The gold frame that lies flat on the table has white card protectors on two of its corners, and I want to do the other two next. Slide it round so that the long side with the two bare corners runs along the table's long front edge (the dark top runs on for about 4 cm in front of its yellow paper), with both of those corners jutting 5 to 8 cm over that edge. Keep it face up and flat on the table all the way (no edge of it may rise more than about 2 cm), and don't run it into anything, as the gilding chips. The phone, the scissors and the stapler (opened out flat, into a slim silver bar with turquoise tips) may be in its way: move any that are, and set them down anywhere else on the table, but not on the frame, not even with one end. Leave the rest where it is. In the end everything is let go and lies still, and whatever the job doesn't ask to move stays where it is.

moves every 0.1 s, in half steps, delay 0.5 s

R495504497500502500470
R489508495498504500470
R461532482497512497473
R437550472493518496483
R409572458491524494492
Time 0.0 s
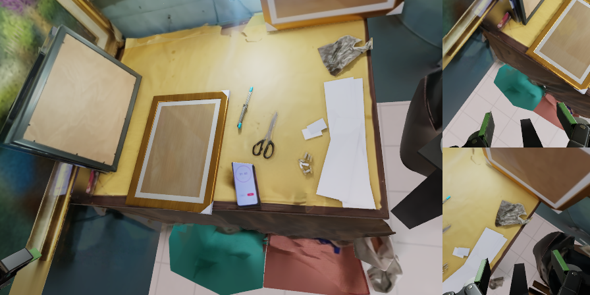C560 R562619397474589536582501558087e636571268 L346617249476588541582495557087e442572135

R400576454489530493500
R393582450487532493500
R391582452487532495500
R392580454486532497500
R392580452486532497500
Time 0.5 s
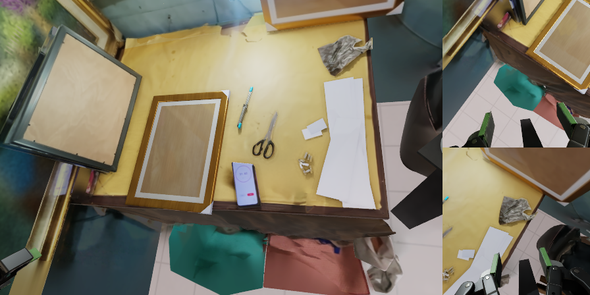C560 R553627392479591535587501549058e632568270 L346617249476588541582495557087e442572135

R392582452486532497500
R392582452486530497500
R392582452486530498500
R392580454486532498500
R392582454487532501500
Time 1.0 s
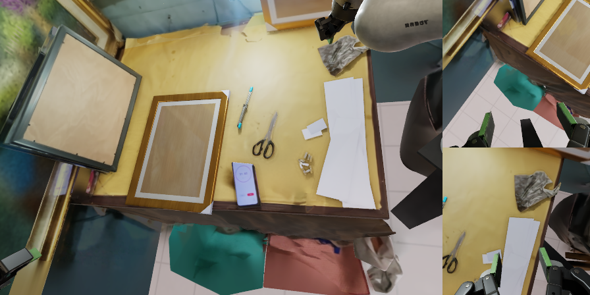C560 R526649378493596527598501521058e614554283 L346617249476588541582495557087e442572135

R390582454487532501500
R392584454487530503500
R390582454487530503500
R407572462489526503500
R423556468494522500500
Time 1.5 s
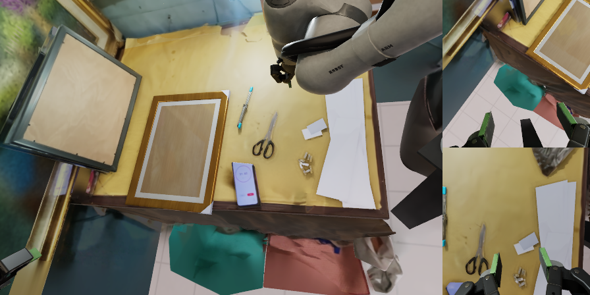C560 R498670364501599514600500492058e589547309 L346617249476588541582495557087e442572135

R455526482498514501500
R478516490500506500500
R495504503
R496502501
hold
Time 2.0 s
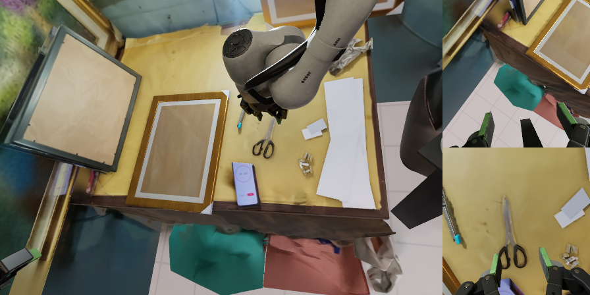C560 R472691352501600501594500465058e569557349 L346617249476588541582495557087e442572135

hold
hold
hold
hold
hold
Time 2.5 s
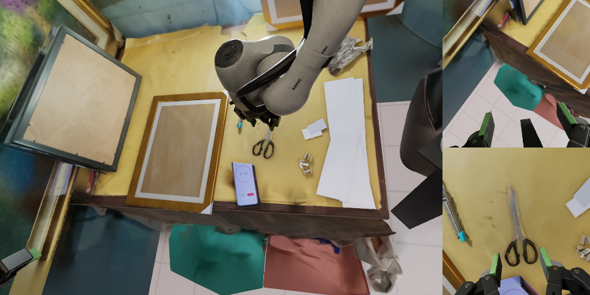C560 R468694350500600500592500461058e564561351 L346617249476588541582495557087e442572135

hold
R500506498
R501512496
R500540494
R499562496
R499576498
R497570503
R497546503
R498530500
R498510501
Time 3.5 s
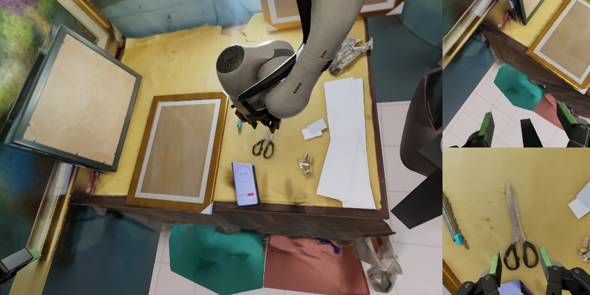C560 R468700349501600501592499461058e562563352 L346617249476588541582495557087e442572135

R500504502
hold
hold
hold
hold
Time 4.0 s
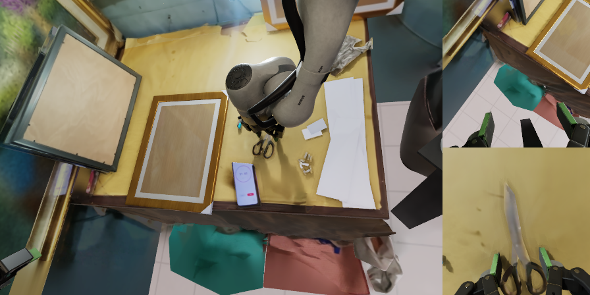C560 R468713349501600501592499461058e555570356 L346617249476588541582495557087e442572135

R500500500500498500460
R500500500500498500460
R500500500498500500460
R500500500498500500460
R502496499498500500463
R502498499498500500470
R502498499500498500471
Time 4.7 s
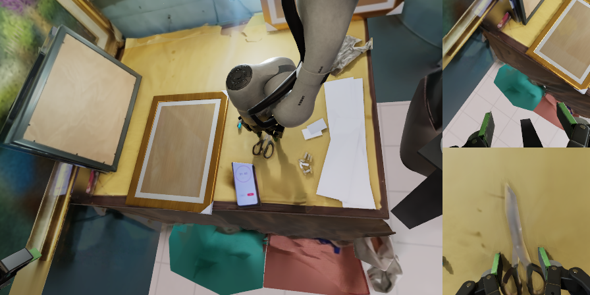C560 R468714349501600501592500461050e554571356 L346617249476588541582495557087e442572135

R502498499500498500471
hold
hold
hold
hold
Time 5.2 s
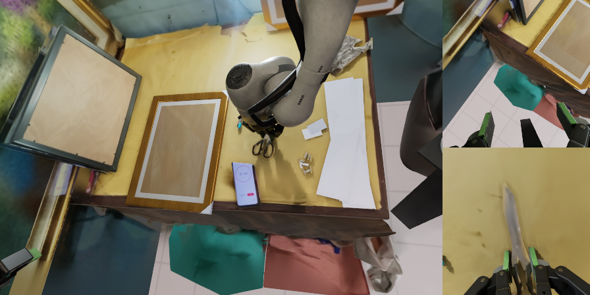C560 R468713349501600500592500461029e555570356 L346617249476588541582495557087e442572135

R500490500
R500484500
R505462505
R510446511500496500490
R529448534500486500490
R546466553499478498490
R557500570498474500490
R554516571498472500490
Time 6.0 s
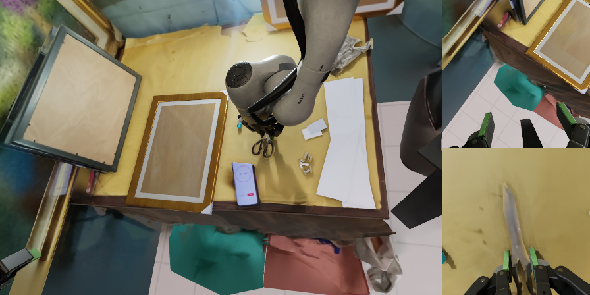C560 R468711349500600500592500462029e556569356 L346617249476588541582495557087e442572135

R538538547500478502490
R521550530500486500490
R504544507
R497530503
R493508502
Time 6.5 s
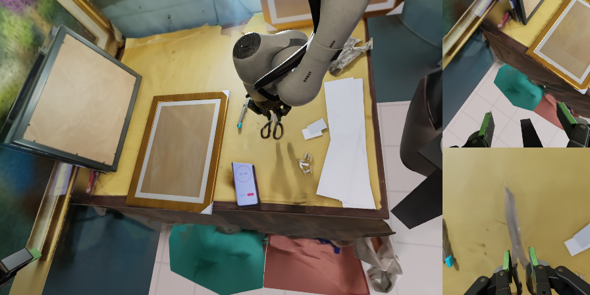C560 R478703362501600500598499478029e566562355 L346617249476588541582495557087e442572135

R498506501
R497504503
R497504503
hold
hold
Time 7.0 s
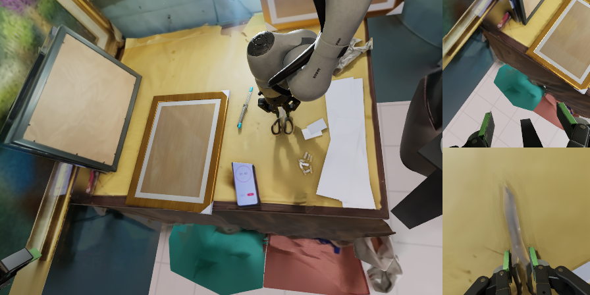C560 R482712367501600500599499487029e565566361 L346617249476588541582495557087e442572135

hold
hold
hold
hold
R500500500500500500517
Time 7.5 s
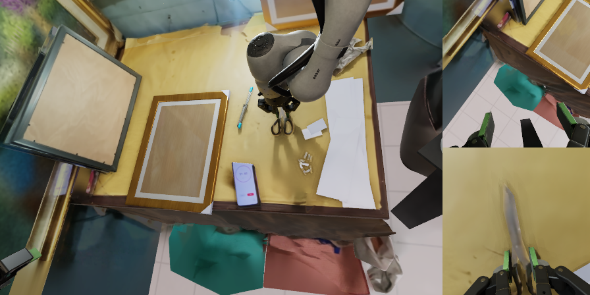C560 R482712367501600500599499487029e565566361 L346617249476588541582495557087e442572135

R500500500500500500517
R500500500500500500517
R500500500500500500510
hold
hold
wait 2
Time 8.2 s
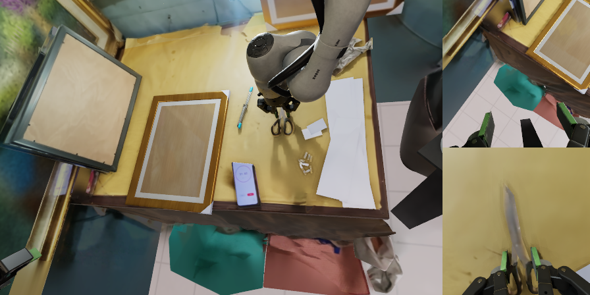C560 R482713367501600500599499487039e565566361 L346617249476588541582495557087e442572135

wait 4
R500492498
R500484498
R499452496
R500424492
R483418461500496500540
R468430432498492500540
R446464396498488500539
R437484389499486498530
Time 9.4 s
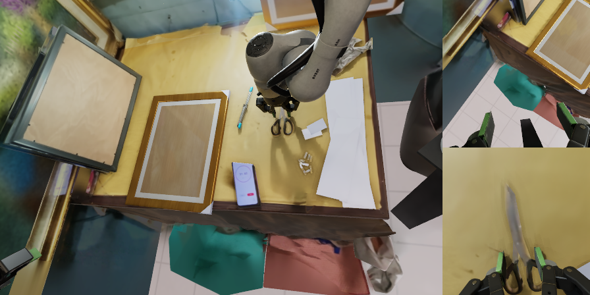C560 R481710367500600501599500487045e565565359 L346617249476588541582495557087e442572135

R428500377499486498522
R425502382500486500513
R425500388502486500500
R429500383500486498500
R437500399500488498500
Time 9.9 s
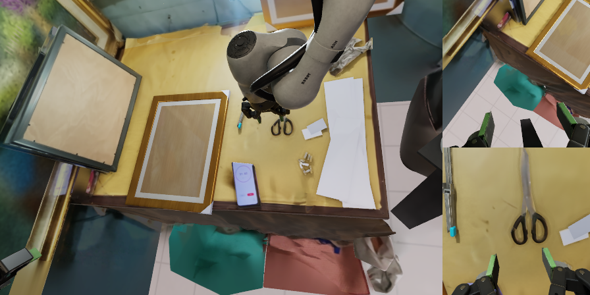C560 R472695351500600500600500494070e566559349 L346617249476588541582495557087e442572135

R446500420500492500500
R470500457
R485500480500498498500
R494498499
hold
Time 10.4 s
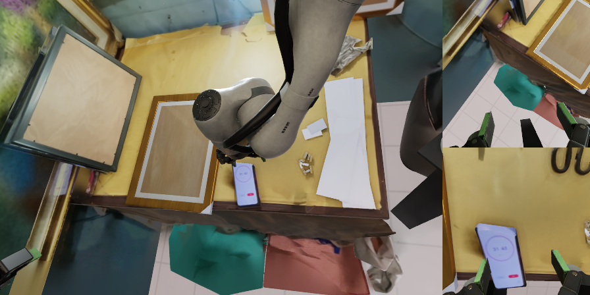C560 R453695318500600500600500508087e552566344 L346617249476588541582495557087e442572135

hold
hold
hold
R501506496
R501510494
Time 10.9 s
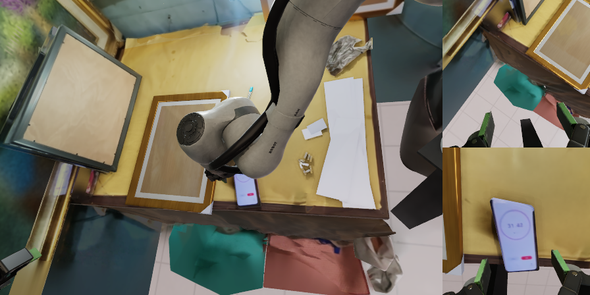C560 R447695309501600500599499511087e545571341 L346617249476588541582495557087e442572135

R502536492
R500556494
R499570496
R496564499
R496540501
R496526499
R496510499
R498506500
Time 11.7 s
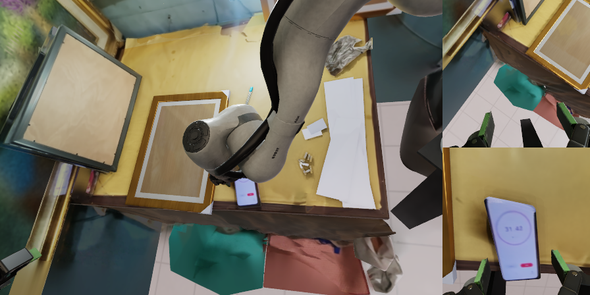C560 R448704308501600500599499511087e542574341 L346617249476588541582495557087e442572135

hold
hold
hold
hold
hold
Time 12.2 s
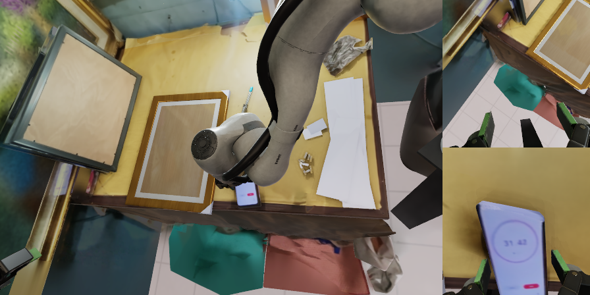C560 R448712308501600500599499511087e538579341 L346617249476588541582495557087e442572135

hold
R500500500500500502460
R500500500500500502460
R502500500500500500460
R500496502500500500460
R500496502500500500460
R500498500500500500460
R500498498500500500460
hold
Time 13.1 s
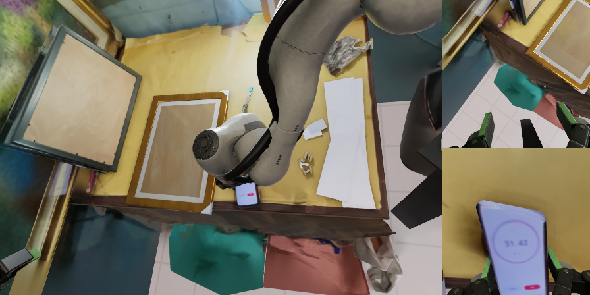C560 R448712308500600500599500511074e538579341 L346617249476588541582495557087e442572135

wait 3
R500492500
R500482500
R504458507
R511440515
R533450550
R549474576500502500490
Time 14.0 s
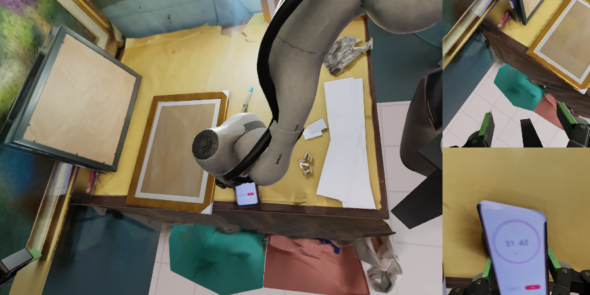C560 R448712308500600500599500511073e539578341 L346617249476588541582495557087e442572135

R566498605
R568500614498502501490
R575498620498504500490
R571498619
R571500617500502502490
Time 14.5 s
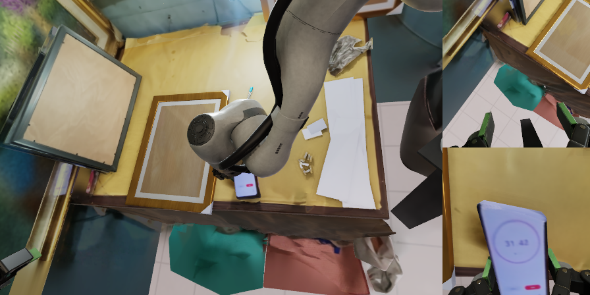C560 R451701315501600501599499510073e546570341 L346617249476588541582495557087e442572135

R571500617
R573500618500502502490
R571500619500504500490
R569500619
R569498619500502502490
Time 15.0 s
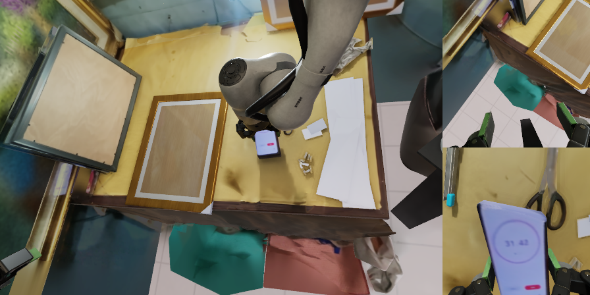C560 R470701346501600501600499507073e560562348 L346617249476588541582495557087e442572135

R567504612
R562510605500502502490
R540532570
R520550544
R504552517
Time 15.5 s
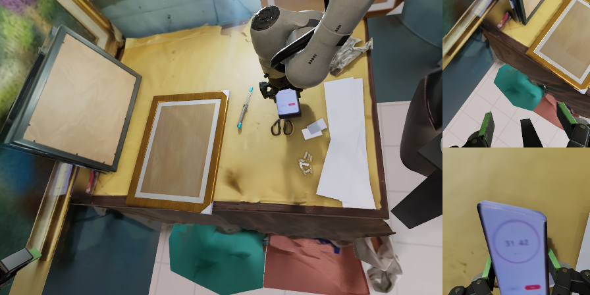C560 R490701379501600501600499504073e571558352 L346617249476588541582495557087e442572135

R498538510
R497514503
R496506501
R499502504
R499502504
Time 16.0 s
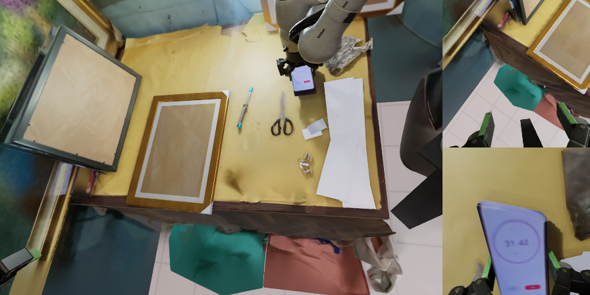C560 R502708398500600500600500502073e575560359 L346617249476588541582495557087e442572135

hold
hold
hold
hold
hold
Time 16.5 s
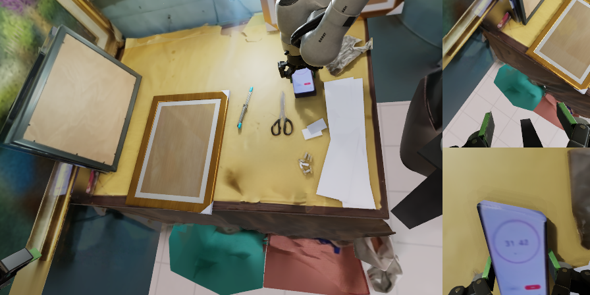C560 R502711399500600500600500502073e573563362 L346617249476588541582495557087e442572135

hold
R500500500500500500514
R500500500500500500514
R500500500500500500514
R500500500500500500509
hold
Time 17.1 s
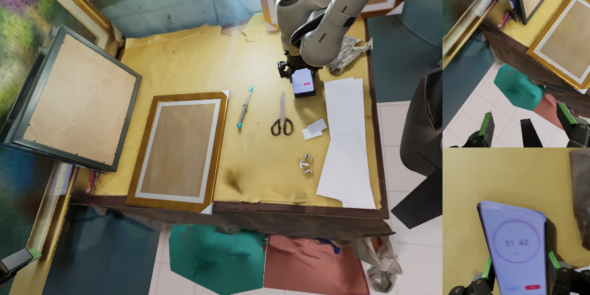C560 R502712399500600500600500503073e573563362 L346617249476588541582495557087e442572135

hold
hold
hold
hold
hold
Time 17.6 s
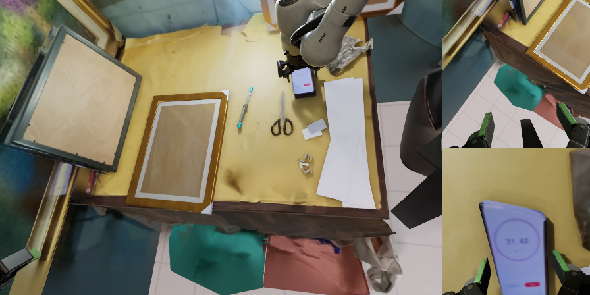C560 R502712399500600501600500503087e573562362 L346617249476588541582495557087e442572135

hold
R500494500
R500486500
R494458500
R488434499498502501500
R454432503498502508460
R424448508499502512460
R388480511498504518460
R372496517497506520460
R361504520498506522460
R362502523501508521460
R363498521501508521460
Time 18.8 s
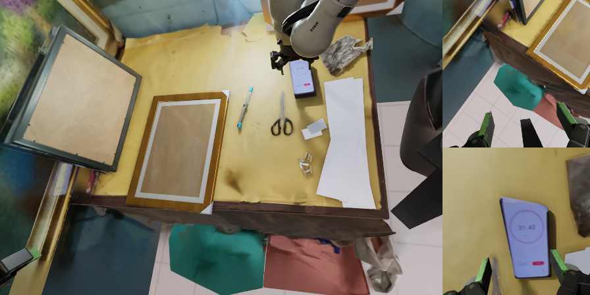C560 R495699400496600501600504501080e575559357 L346617249476588541582495557087e442572135

R363498521500506523462
R362500523500506523471
R362502523503506521481
R359500520503506521490
R358498522502508523500
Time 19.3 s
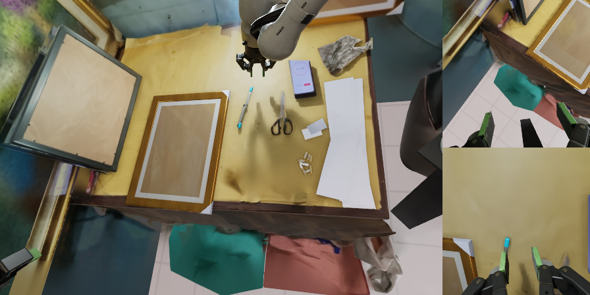C560 R461698404477597502597523495033e564570365 L346617249476588541582495557087e442572135

R363500527502508523500
R364500525503506521500
R382498519502504517500
R402498519501504513500
R444496517500504508500
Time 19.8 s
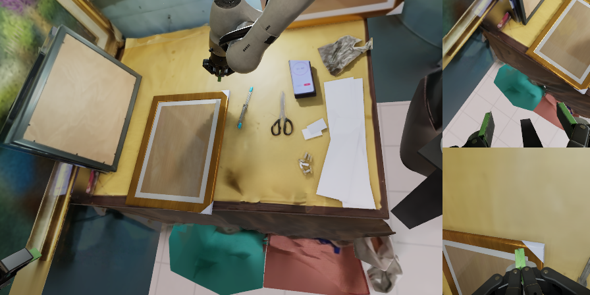C560 R424698409458590505590543491000e548589368 L346617249476588541582495557087e442572135

R473496510
R493496504
R499496504
hold
hold
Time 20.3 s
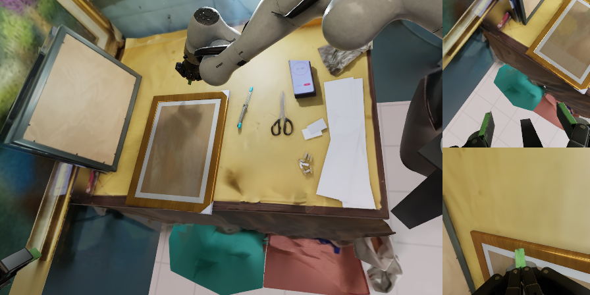C560 R395698413444582509581557487000e535613364 L346617249476588541582495557087e442572135

hold
hold
hold
hold
hold
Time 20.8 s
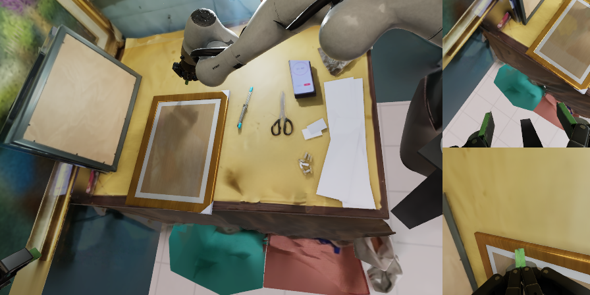C560 R393698414444582510581557487000e533617363 L346617249476588541582495557087e442572135

R499506498
R499512496501500502500
R497536495
R499556498
R498558500
R496544501
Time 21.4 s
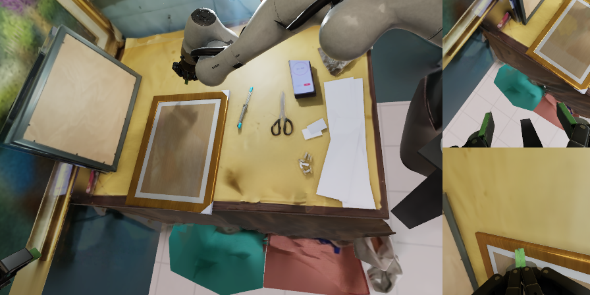C560 R393698414443582509581557487000e533618363 L346617249476588541582495557087e442572135

R496520499
R498510501
R499502496 L500504502
R498502491 L500508502498504500500
R496500476 L493538511495514497500
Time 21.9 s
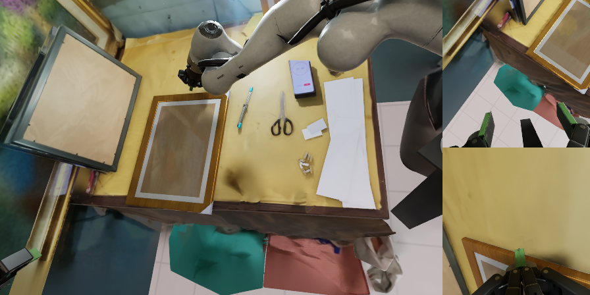C560 R393709413442581510580558487000e532625362 L346617249476588541582495557087e442572135

R496498468 L489564518491524496500
R494498451 L482600529487534493500
R492500442 L479616534483542494500
R492502442 L477628535481546495500
R493502445 L474628539480546497500
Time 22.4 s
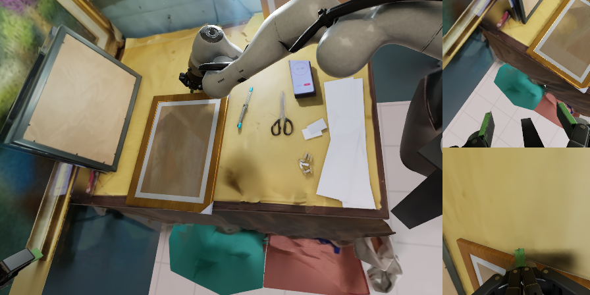C560 R393711412442581510580558487000e531628361 L346618249478589541583496555087e440570136

R493502445 L474624537482546498500
R494502443 L473626534482546499500
R494502443 L474628537481546501500
R493500445 L476628539481546503500
R493500453 L474626539482544506500
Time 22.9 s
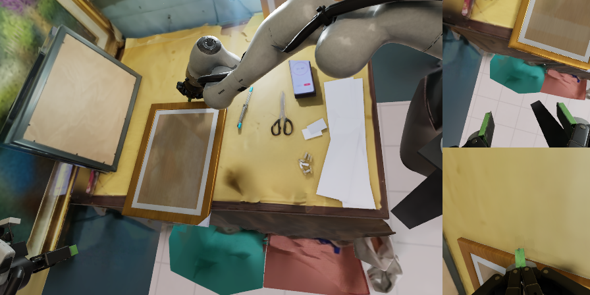C560 R391711401442581510580559487000e530622358 L343647256496595531597497522087e419554149

R496500458 L474624537482542506500
R499502473 L480602530486536507500
R501502482 L481578526490528506500
R500500492 L490538514495514503500
R500500494 L495516505498506500500
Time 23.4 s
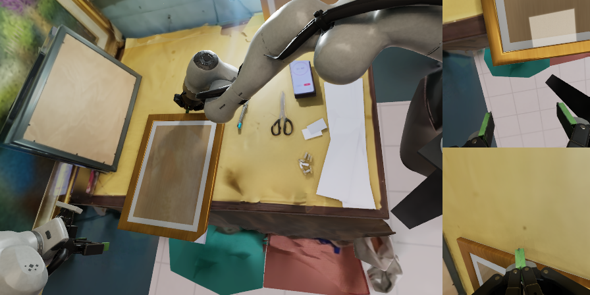C560 R389711388442581510580559487000e528618353 L336681264504599512598499479087e395545185

R500494498
R501488502
R507462498499494498500
R513444491497490495500
R533444461498468485500
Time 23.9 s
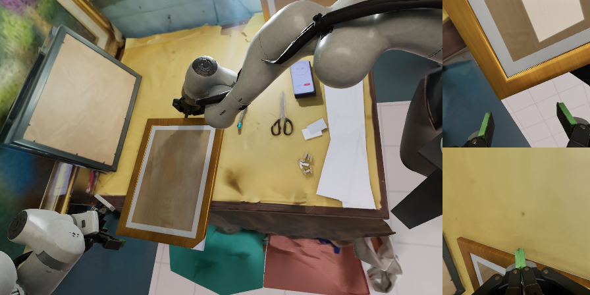C560 R388711384442581510580559487000e527616351 L332702270501600500589499455087e389552216

R551462437500446475500
R570482411502426468500
R582494405507414463500
R585500392514408462500
R583498393521408466500
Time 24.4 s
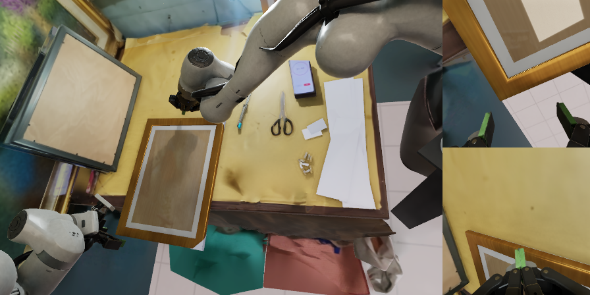C560 R389703383444583506582556493000e529610352 L332702270501600500589499454087e389552217

R582500397528410470500
R581500401533412475500
R568500420531428485500
R559498439527442492500
R536500472517464496500
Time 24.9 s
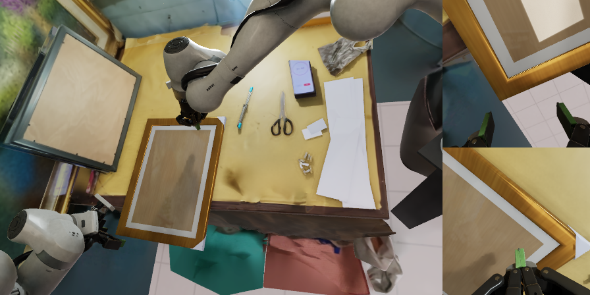C560 R409700359478596484575527561000e534597355 L332702270501600500589499454087e389552217

R518500486509484498500
R504500501
R503500503
hold
hold
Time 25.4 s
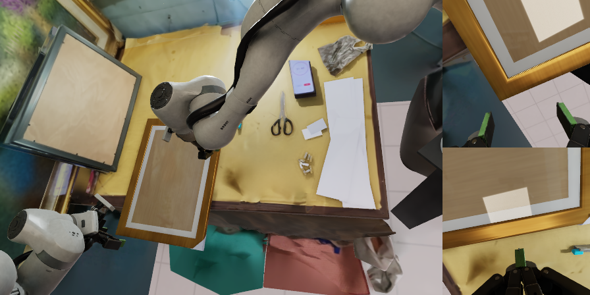C560 R426699337500600503520497598000e535586345 L332702270501600500589499454087e389552217

R500506502 L497508503
R498514500500502500500 L495514505
R496538499 L492540506500502502500
R494558499 L492558506
R494556499 L495560505
R496538501 L495544503
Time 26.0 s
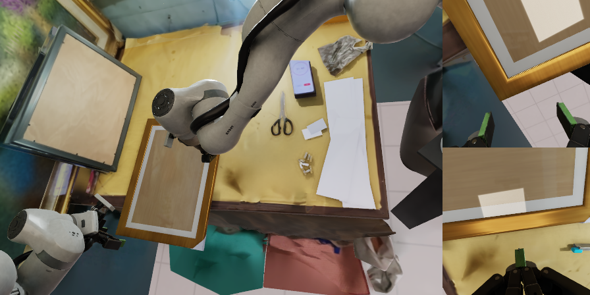C560 R427699336501600505515495599000e535585344 L332703270501600500589499454087e389553217

R493514502 L501520504
R491506502 L505510505
R492504500 L504504507
R494502500 L503502505
hold
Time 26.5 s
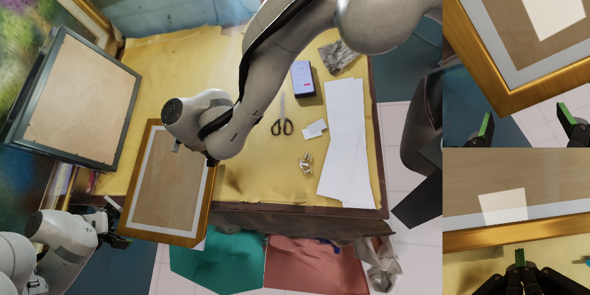C560 R427710336501600504516495599000e532590344 L331713271501600500589499454087e386558226

hold
hold
hold
hold
hold
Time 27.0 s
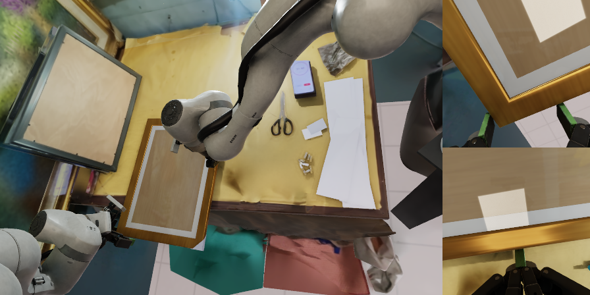C560 R426711336501600505516495599000e531592343 L332715272501600500588499453087e385559227

R499502504 L507500498
R498502508 L513500497500498500500
R499500512502494500500 L523500491500494500500
R501498513502490500500 L531500485500492498500
R501498519500488500500 L542500480500490498500
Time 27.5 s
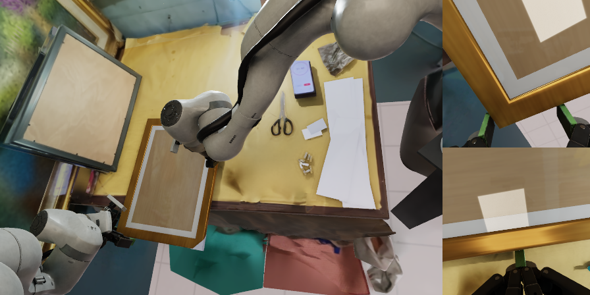C560 R425711336501600505516495599000e531592343 L332715272501600500589500454087e385560228

R505498522500488502500 L549500477500486498500
R504498526500486502500 L553500478500484498500
R504498524501484502500 L553500478500486500500
R502498523502484500500 L555500479500486500500
R500496523502484500500 L557500479500484500500
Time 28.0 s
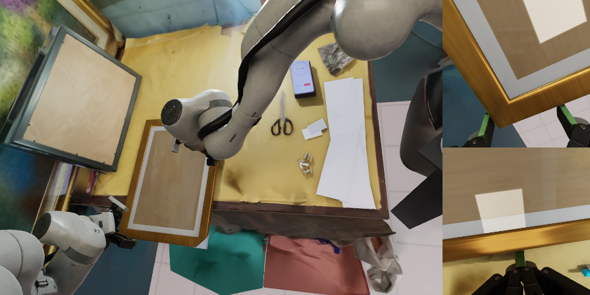C560 R426712338501600506511494599000e531592344 L336715270500600501591500458087e387558227

R500496523502484500500 L556500481499484498500
R500496525504484501500 L556500483499486498500
R498498524503484503500 L555498485500486498500
R498498524503484503500 L557498488500484500500
R498498524505484503500 L559500488500484500500
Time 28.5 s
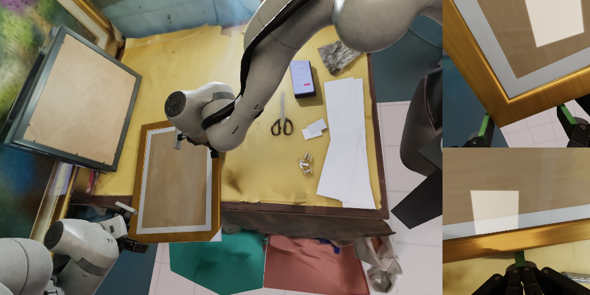C560 R427712345500600508497492600000e533592347 L348715264500600501596500472087e391555223

R498498524506486501500 L560500491500484498500
R495498521503484503500 L558500490500484498500
R494498525503484503500 L558498492500486498500
R493498527505484503500 L559500496500486500500
R494500523505484503500 L559500496500484500500
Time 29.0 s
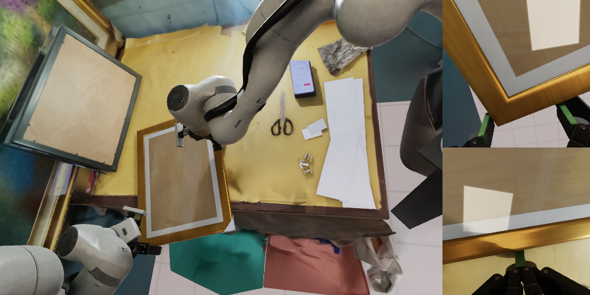C560 R427712352498599511482489598000e534592349 L361715261500600501599500487087e396553220

R491500520503484503500 L558500498500484500500
R490500522503484503500 L560498501500486498500
R488500522503484503500 L559498503500486498500
R487500519503484505500 L557500502500484498500
R486498521503484505500 L559500505500484500500
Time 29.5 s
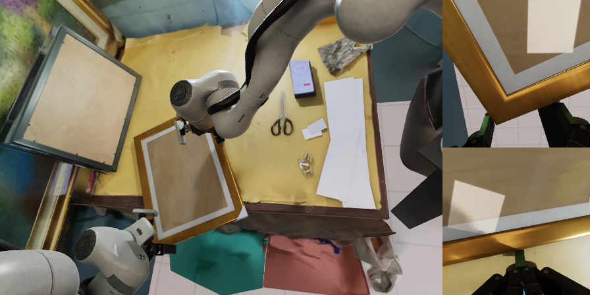C560 R426711360495599516468483593000e534592350 L374715259500600501600500501087e401552218

R486500521503484505500 L558500507500484500500
R486500521503484503500 L558498508500486500500
R485500519503484503500 L553498509500486498500
R483500518503484505500 L555498512499484498500
R481500518503484505500 L557500512499484498500
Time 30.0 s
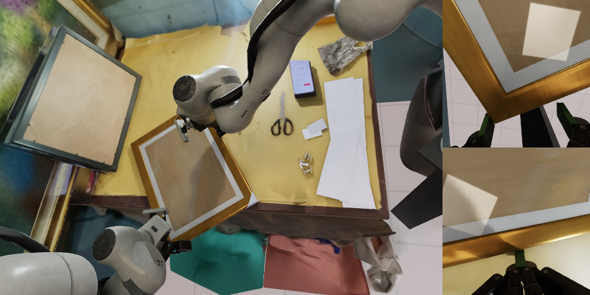C560 R424711366491598519455479587000e535592352 L388716259500600501599500516087e406551217

R480500515503486505500 L552500513500486500500
R481500512503486505500 L544500513500488500500
R482500506501488504500 L532500510500490500500
R484500504501492504500 L527500509500492500500
R488498499 L519500507e519502499
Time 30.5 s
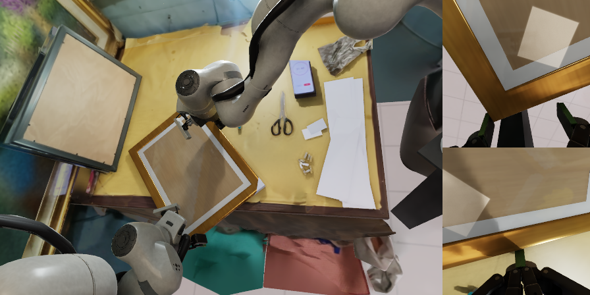C560 R421711372485597521443474578000e535594354 L401715261500600501595500531087e412551216

R491498496500496502500 L513500505500498500500
R493500496 L509500504
R493500494 L505500505
R495500495 L503498505
R496498493 L503498505
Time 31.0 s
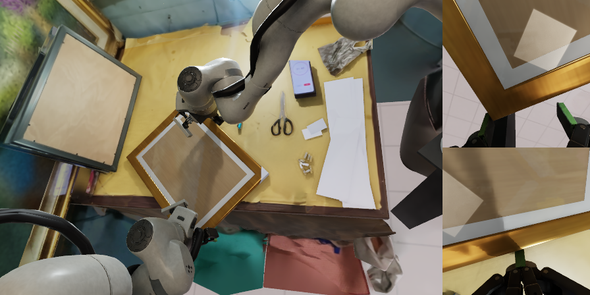C560 R417711376481596522436471571000e535596356 L410715263499600501591500541087e417551216

R496498493 L503498505
R496500493 L503498503
R498500493 L503498503
R498500493 L503498503
R498500493 L503498503
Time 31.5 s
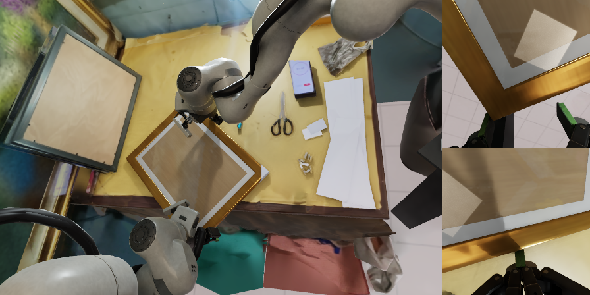C560 R417711376481596522435471570000e535597356 L411716263499600501591500541087e418552215

R498500493 L501500502
R499500496 L501500502
R499500496
R499500496
R499500496
R499500496
R499500496
R499500496
R499500496
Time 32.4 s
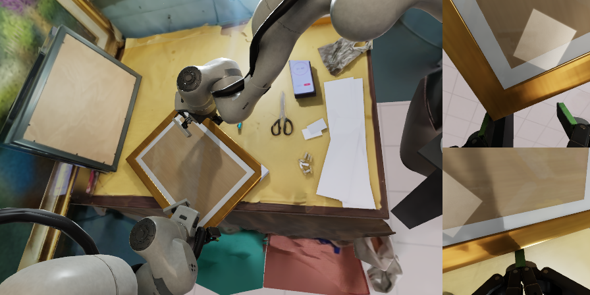C560 R416711376480596522435471570000e535597356 L411715263500600501591500541087e418551215

R499500496
R497500497500498502500 L505500503500498500500
R494500499500496502500 L509500504500496500500
R487500503501492502500 L519500507500492500500
R482500506503490503500 L523500508500490500500
R473500508505488505500 L529500509500488500500
R500500500500500500500 L500500500500500500500
R500500500500500500500 L500500500500500500500
L488502497
R498498508 L498502493
R502500509 L499502489
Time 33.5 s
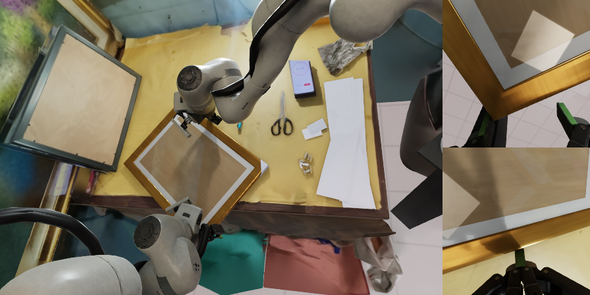C560 R413711376477595521432469566000e534598356 L415715265500600501588499547087e420551215

R502500509 L498502491
R498500510502498500500 L502504492498496500500
R494500509504496501500 L504504493
R487500509506494501500 L511504497498492501500
R482500508505490503500 L515504500498488501500
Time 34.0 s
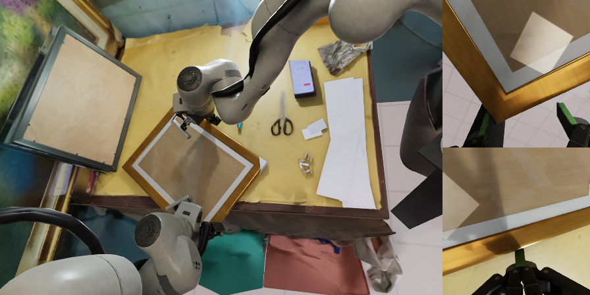C560 R412711375476595520431468565000e534599356 L415715266500600502588499547087e420551215

R472500505507486506500 L524504502498486501500
R467500506507484506500 L524504504500484502500
R464500503507484506500 L528502505500482502500
R463500501507484506500 L529502507498480501500
R463502501506484508500 L527502509498482500500
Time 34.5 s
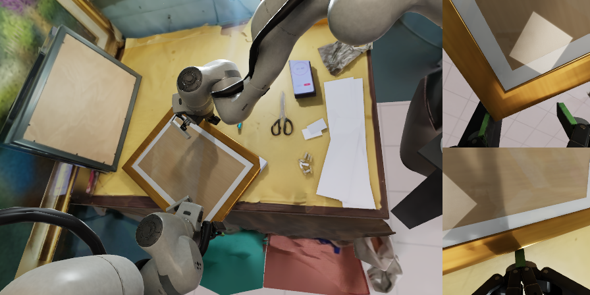C560 R411711376474594521429466561000e534600356 L417715266500600501586499551087e421552215

R463502501506484508500 L524504510498484500500
R461500498504482507500 L524502510500482502500
R462500495505484505500 L529502509500482502500
R464500495503484505500 L528502511500484502500
R464500495505484505500 L524502512500484500500
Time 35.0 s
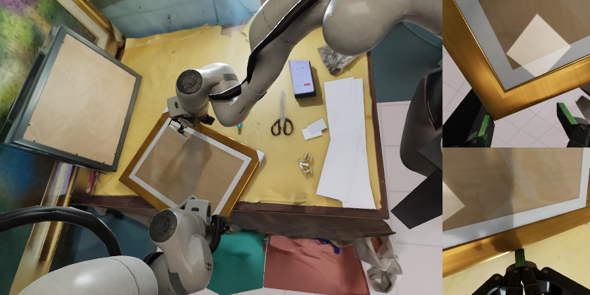C560 R402711376465591522423459548000e531605355 L425715267500600500576500565087e425552214

R463500493502484507500 L521502516500484502500
R464500489502484507500 L523502516500484502500
R464502487502482507500 L523504516500484502500
R464502487502482507500 L520502518500484500500
R464502487500484506500 L520502518500484500500
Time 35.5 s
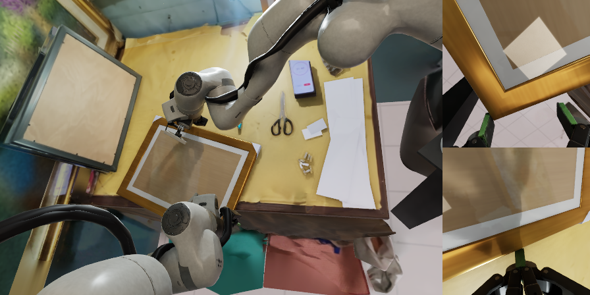C560 R392711375457588519419453534000e529613354 L432715270500600500565500576087e429553213

R465500485500484506500 L522502520500484502500
R469500484503484505500 L520504518501484502500
R471500482503486505500 L516504517501486502500
R477502486501488504500 L509502515500488500500
R481502487500490502500 L507502514500490500500
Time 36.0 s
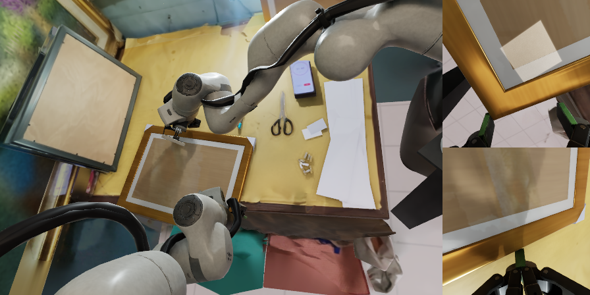C560 R383711372448584513418446521000e527623353 L439715274500600500553500585087e433555214

R489502493500494500500 L501502511500494502500
R494500492 L499504506
R498500493 L497504503
R499502496 L494502500
R499502496 L494502500
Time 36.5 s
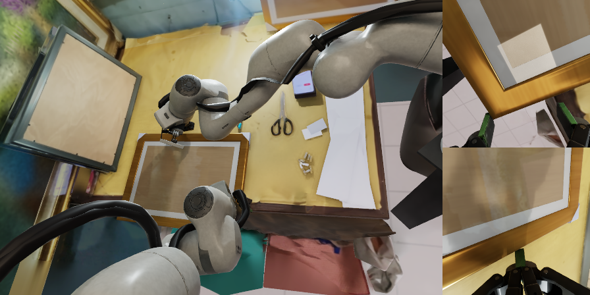C560 R376711369442581508419442510000e526633348 L444715278500600500542500591087e437557214

R501502496 L494502500
R501500496 L494502500
R501500496 L494502500
L496502501
hold
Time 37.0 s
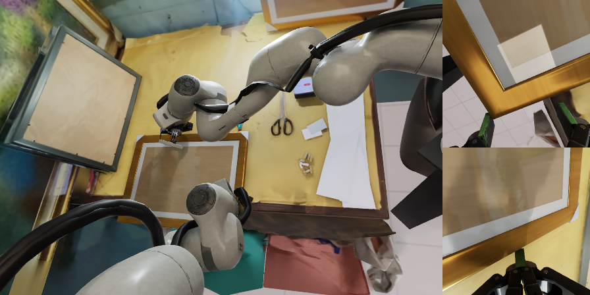C560 R374711368442581507419441509000e525637346 L445715279499600500541500591087e438557214

hold
hold
hold
R499500498500498502500 L501500502500498500500
R497500497 L503500505
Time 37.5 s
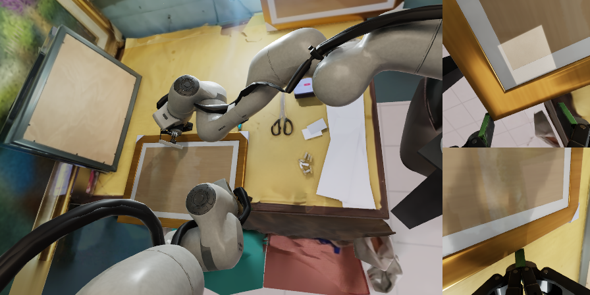C560 R374711368442581507419442508000e525637345 L444715279499600500541501591087e438557214

R495500497500496502500 L504500507500496500500
R494500499 L506500510
R496502501 L504500507
L503500503
hold
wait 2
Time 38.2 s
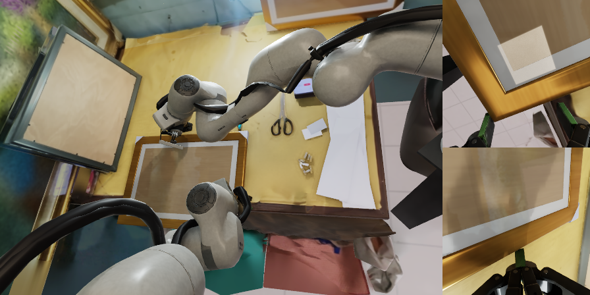C560 R374710367441581506419441507000e525637345 L445715280499600500539501592088e439558214

R499500506 L504498499
R500500508 L505498495
R501494513 L509494490
R502488515 L510490484
R514464512 L506466485
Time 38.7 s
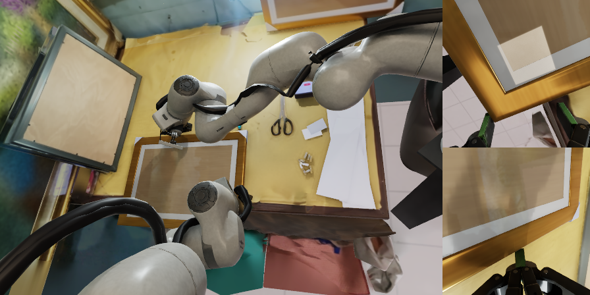C560 R373711367441581505419441507000e525639344 L445716280499600500539501592087e439558214

R524444504 L499446489
R542422505502500500540 L498420491
R550414505500500500540 L497412489
R535424501500500500540 L497420487
R516436504500500498540 L495434488
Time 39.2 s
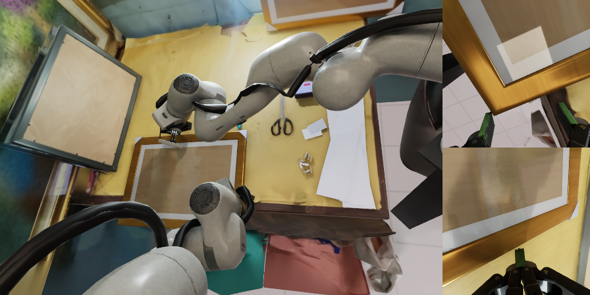C560 R373709368441581505420441507000e525636345 L447714280499600501539500592087e437556212

R501468504500502498540 L494462492
R503486505500500498540 L498482491
R504496509502500500540 L498500493
R504498509502502500540 L500502494
R502500509500502500532 L498502493
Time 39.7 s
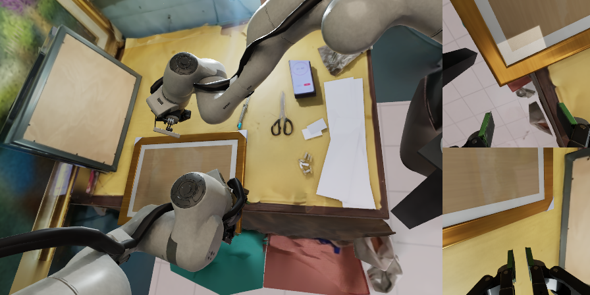C560 R381689368441580505420440506024e531611357 L447694279499600501539500592087e416547203

R502500509502502500524 L500502494
R501500511502500500515 L500502494
R502500509502500500506 L500502494
R502498507 L499502496
hold
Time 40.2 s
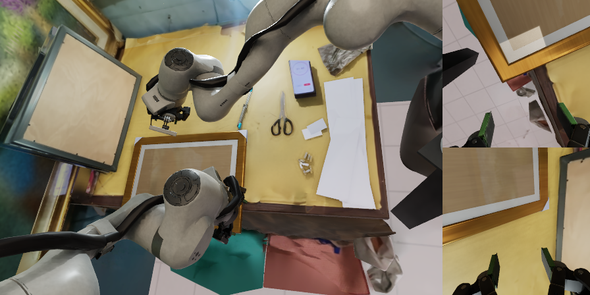C560 R381686367441581505419441506068e532608357 L447690279499600501538500592087e406546202

hold
hold
hold
hold
hold
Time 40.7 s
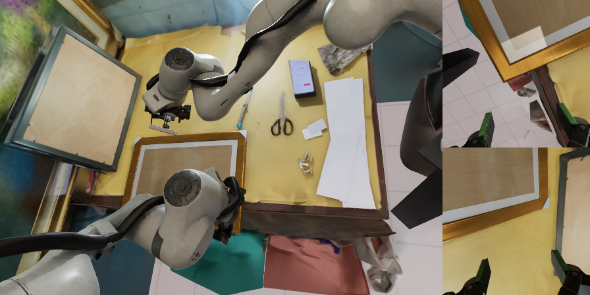C560 R381686368441581505420441506087e532608357 L447690279499600500539500592087e406546202

hold
hold
hold
hold
hold
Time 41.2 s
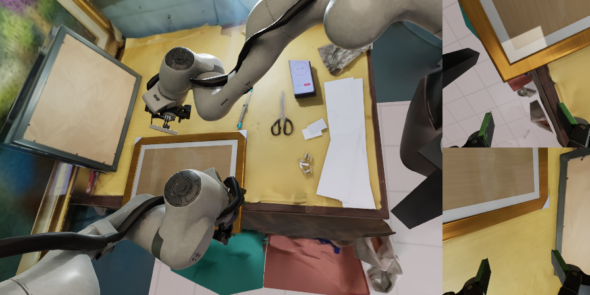C560 R381686368441581505420441506087e532608358 L447690279499600500539500592087e406546202

hold
hold
hold
hold
hold
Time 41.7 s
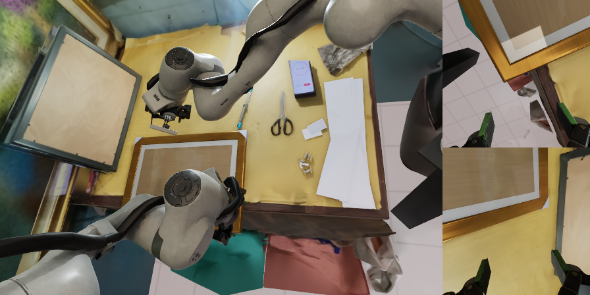C560 R381686368441581505420441506087e532608358 L447690278499600500539500592087e406546202

done
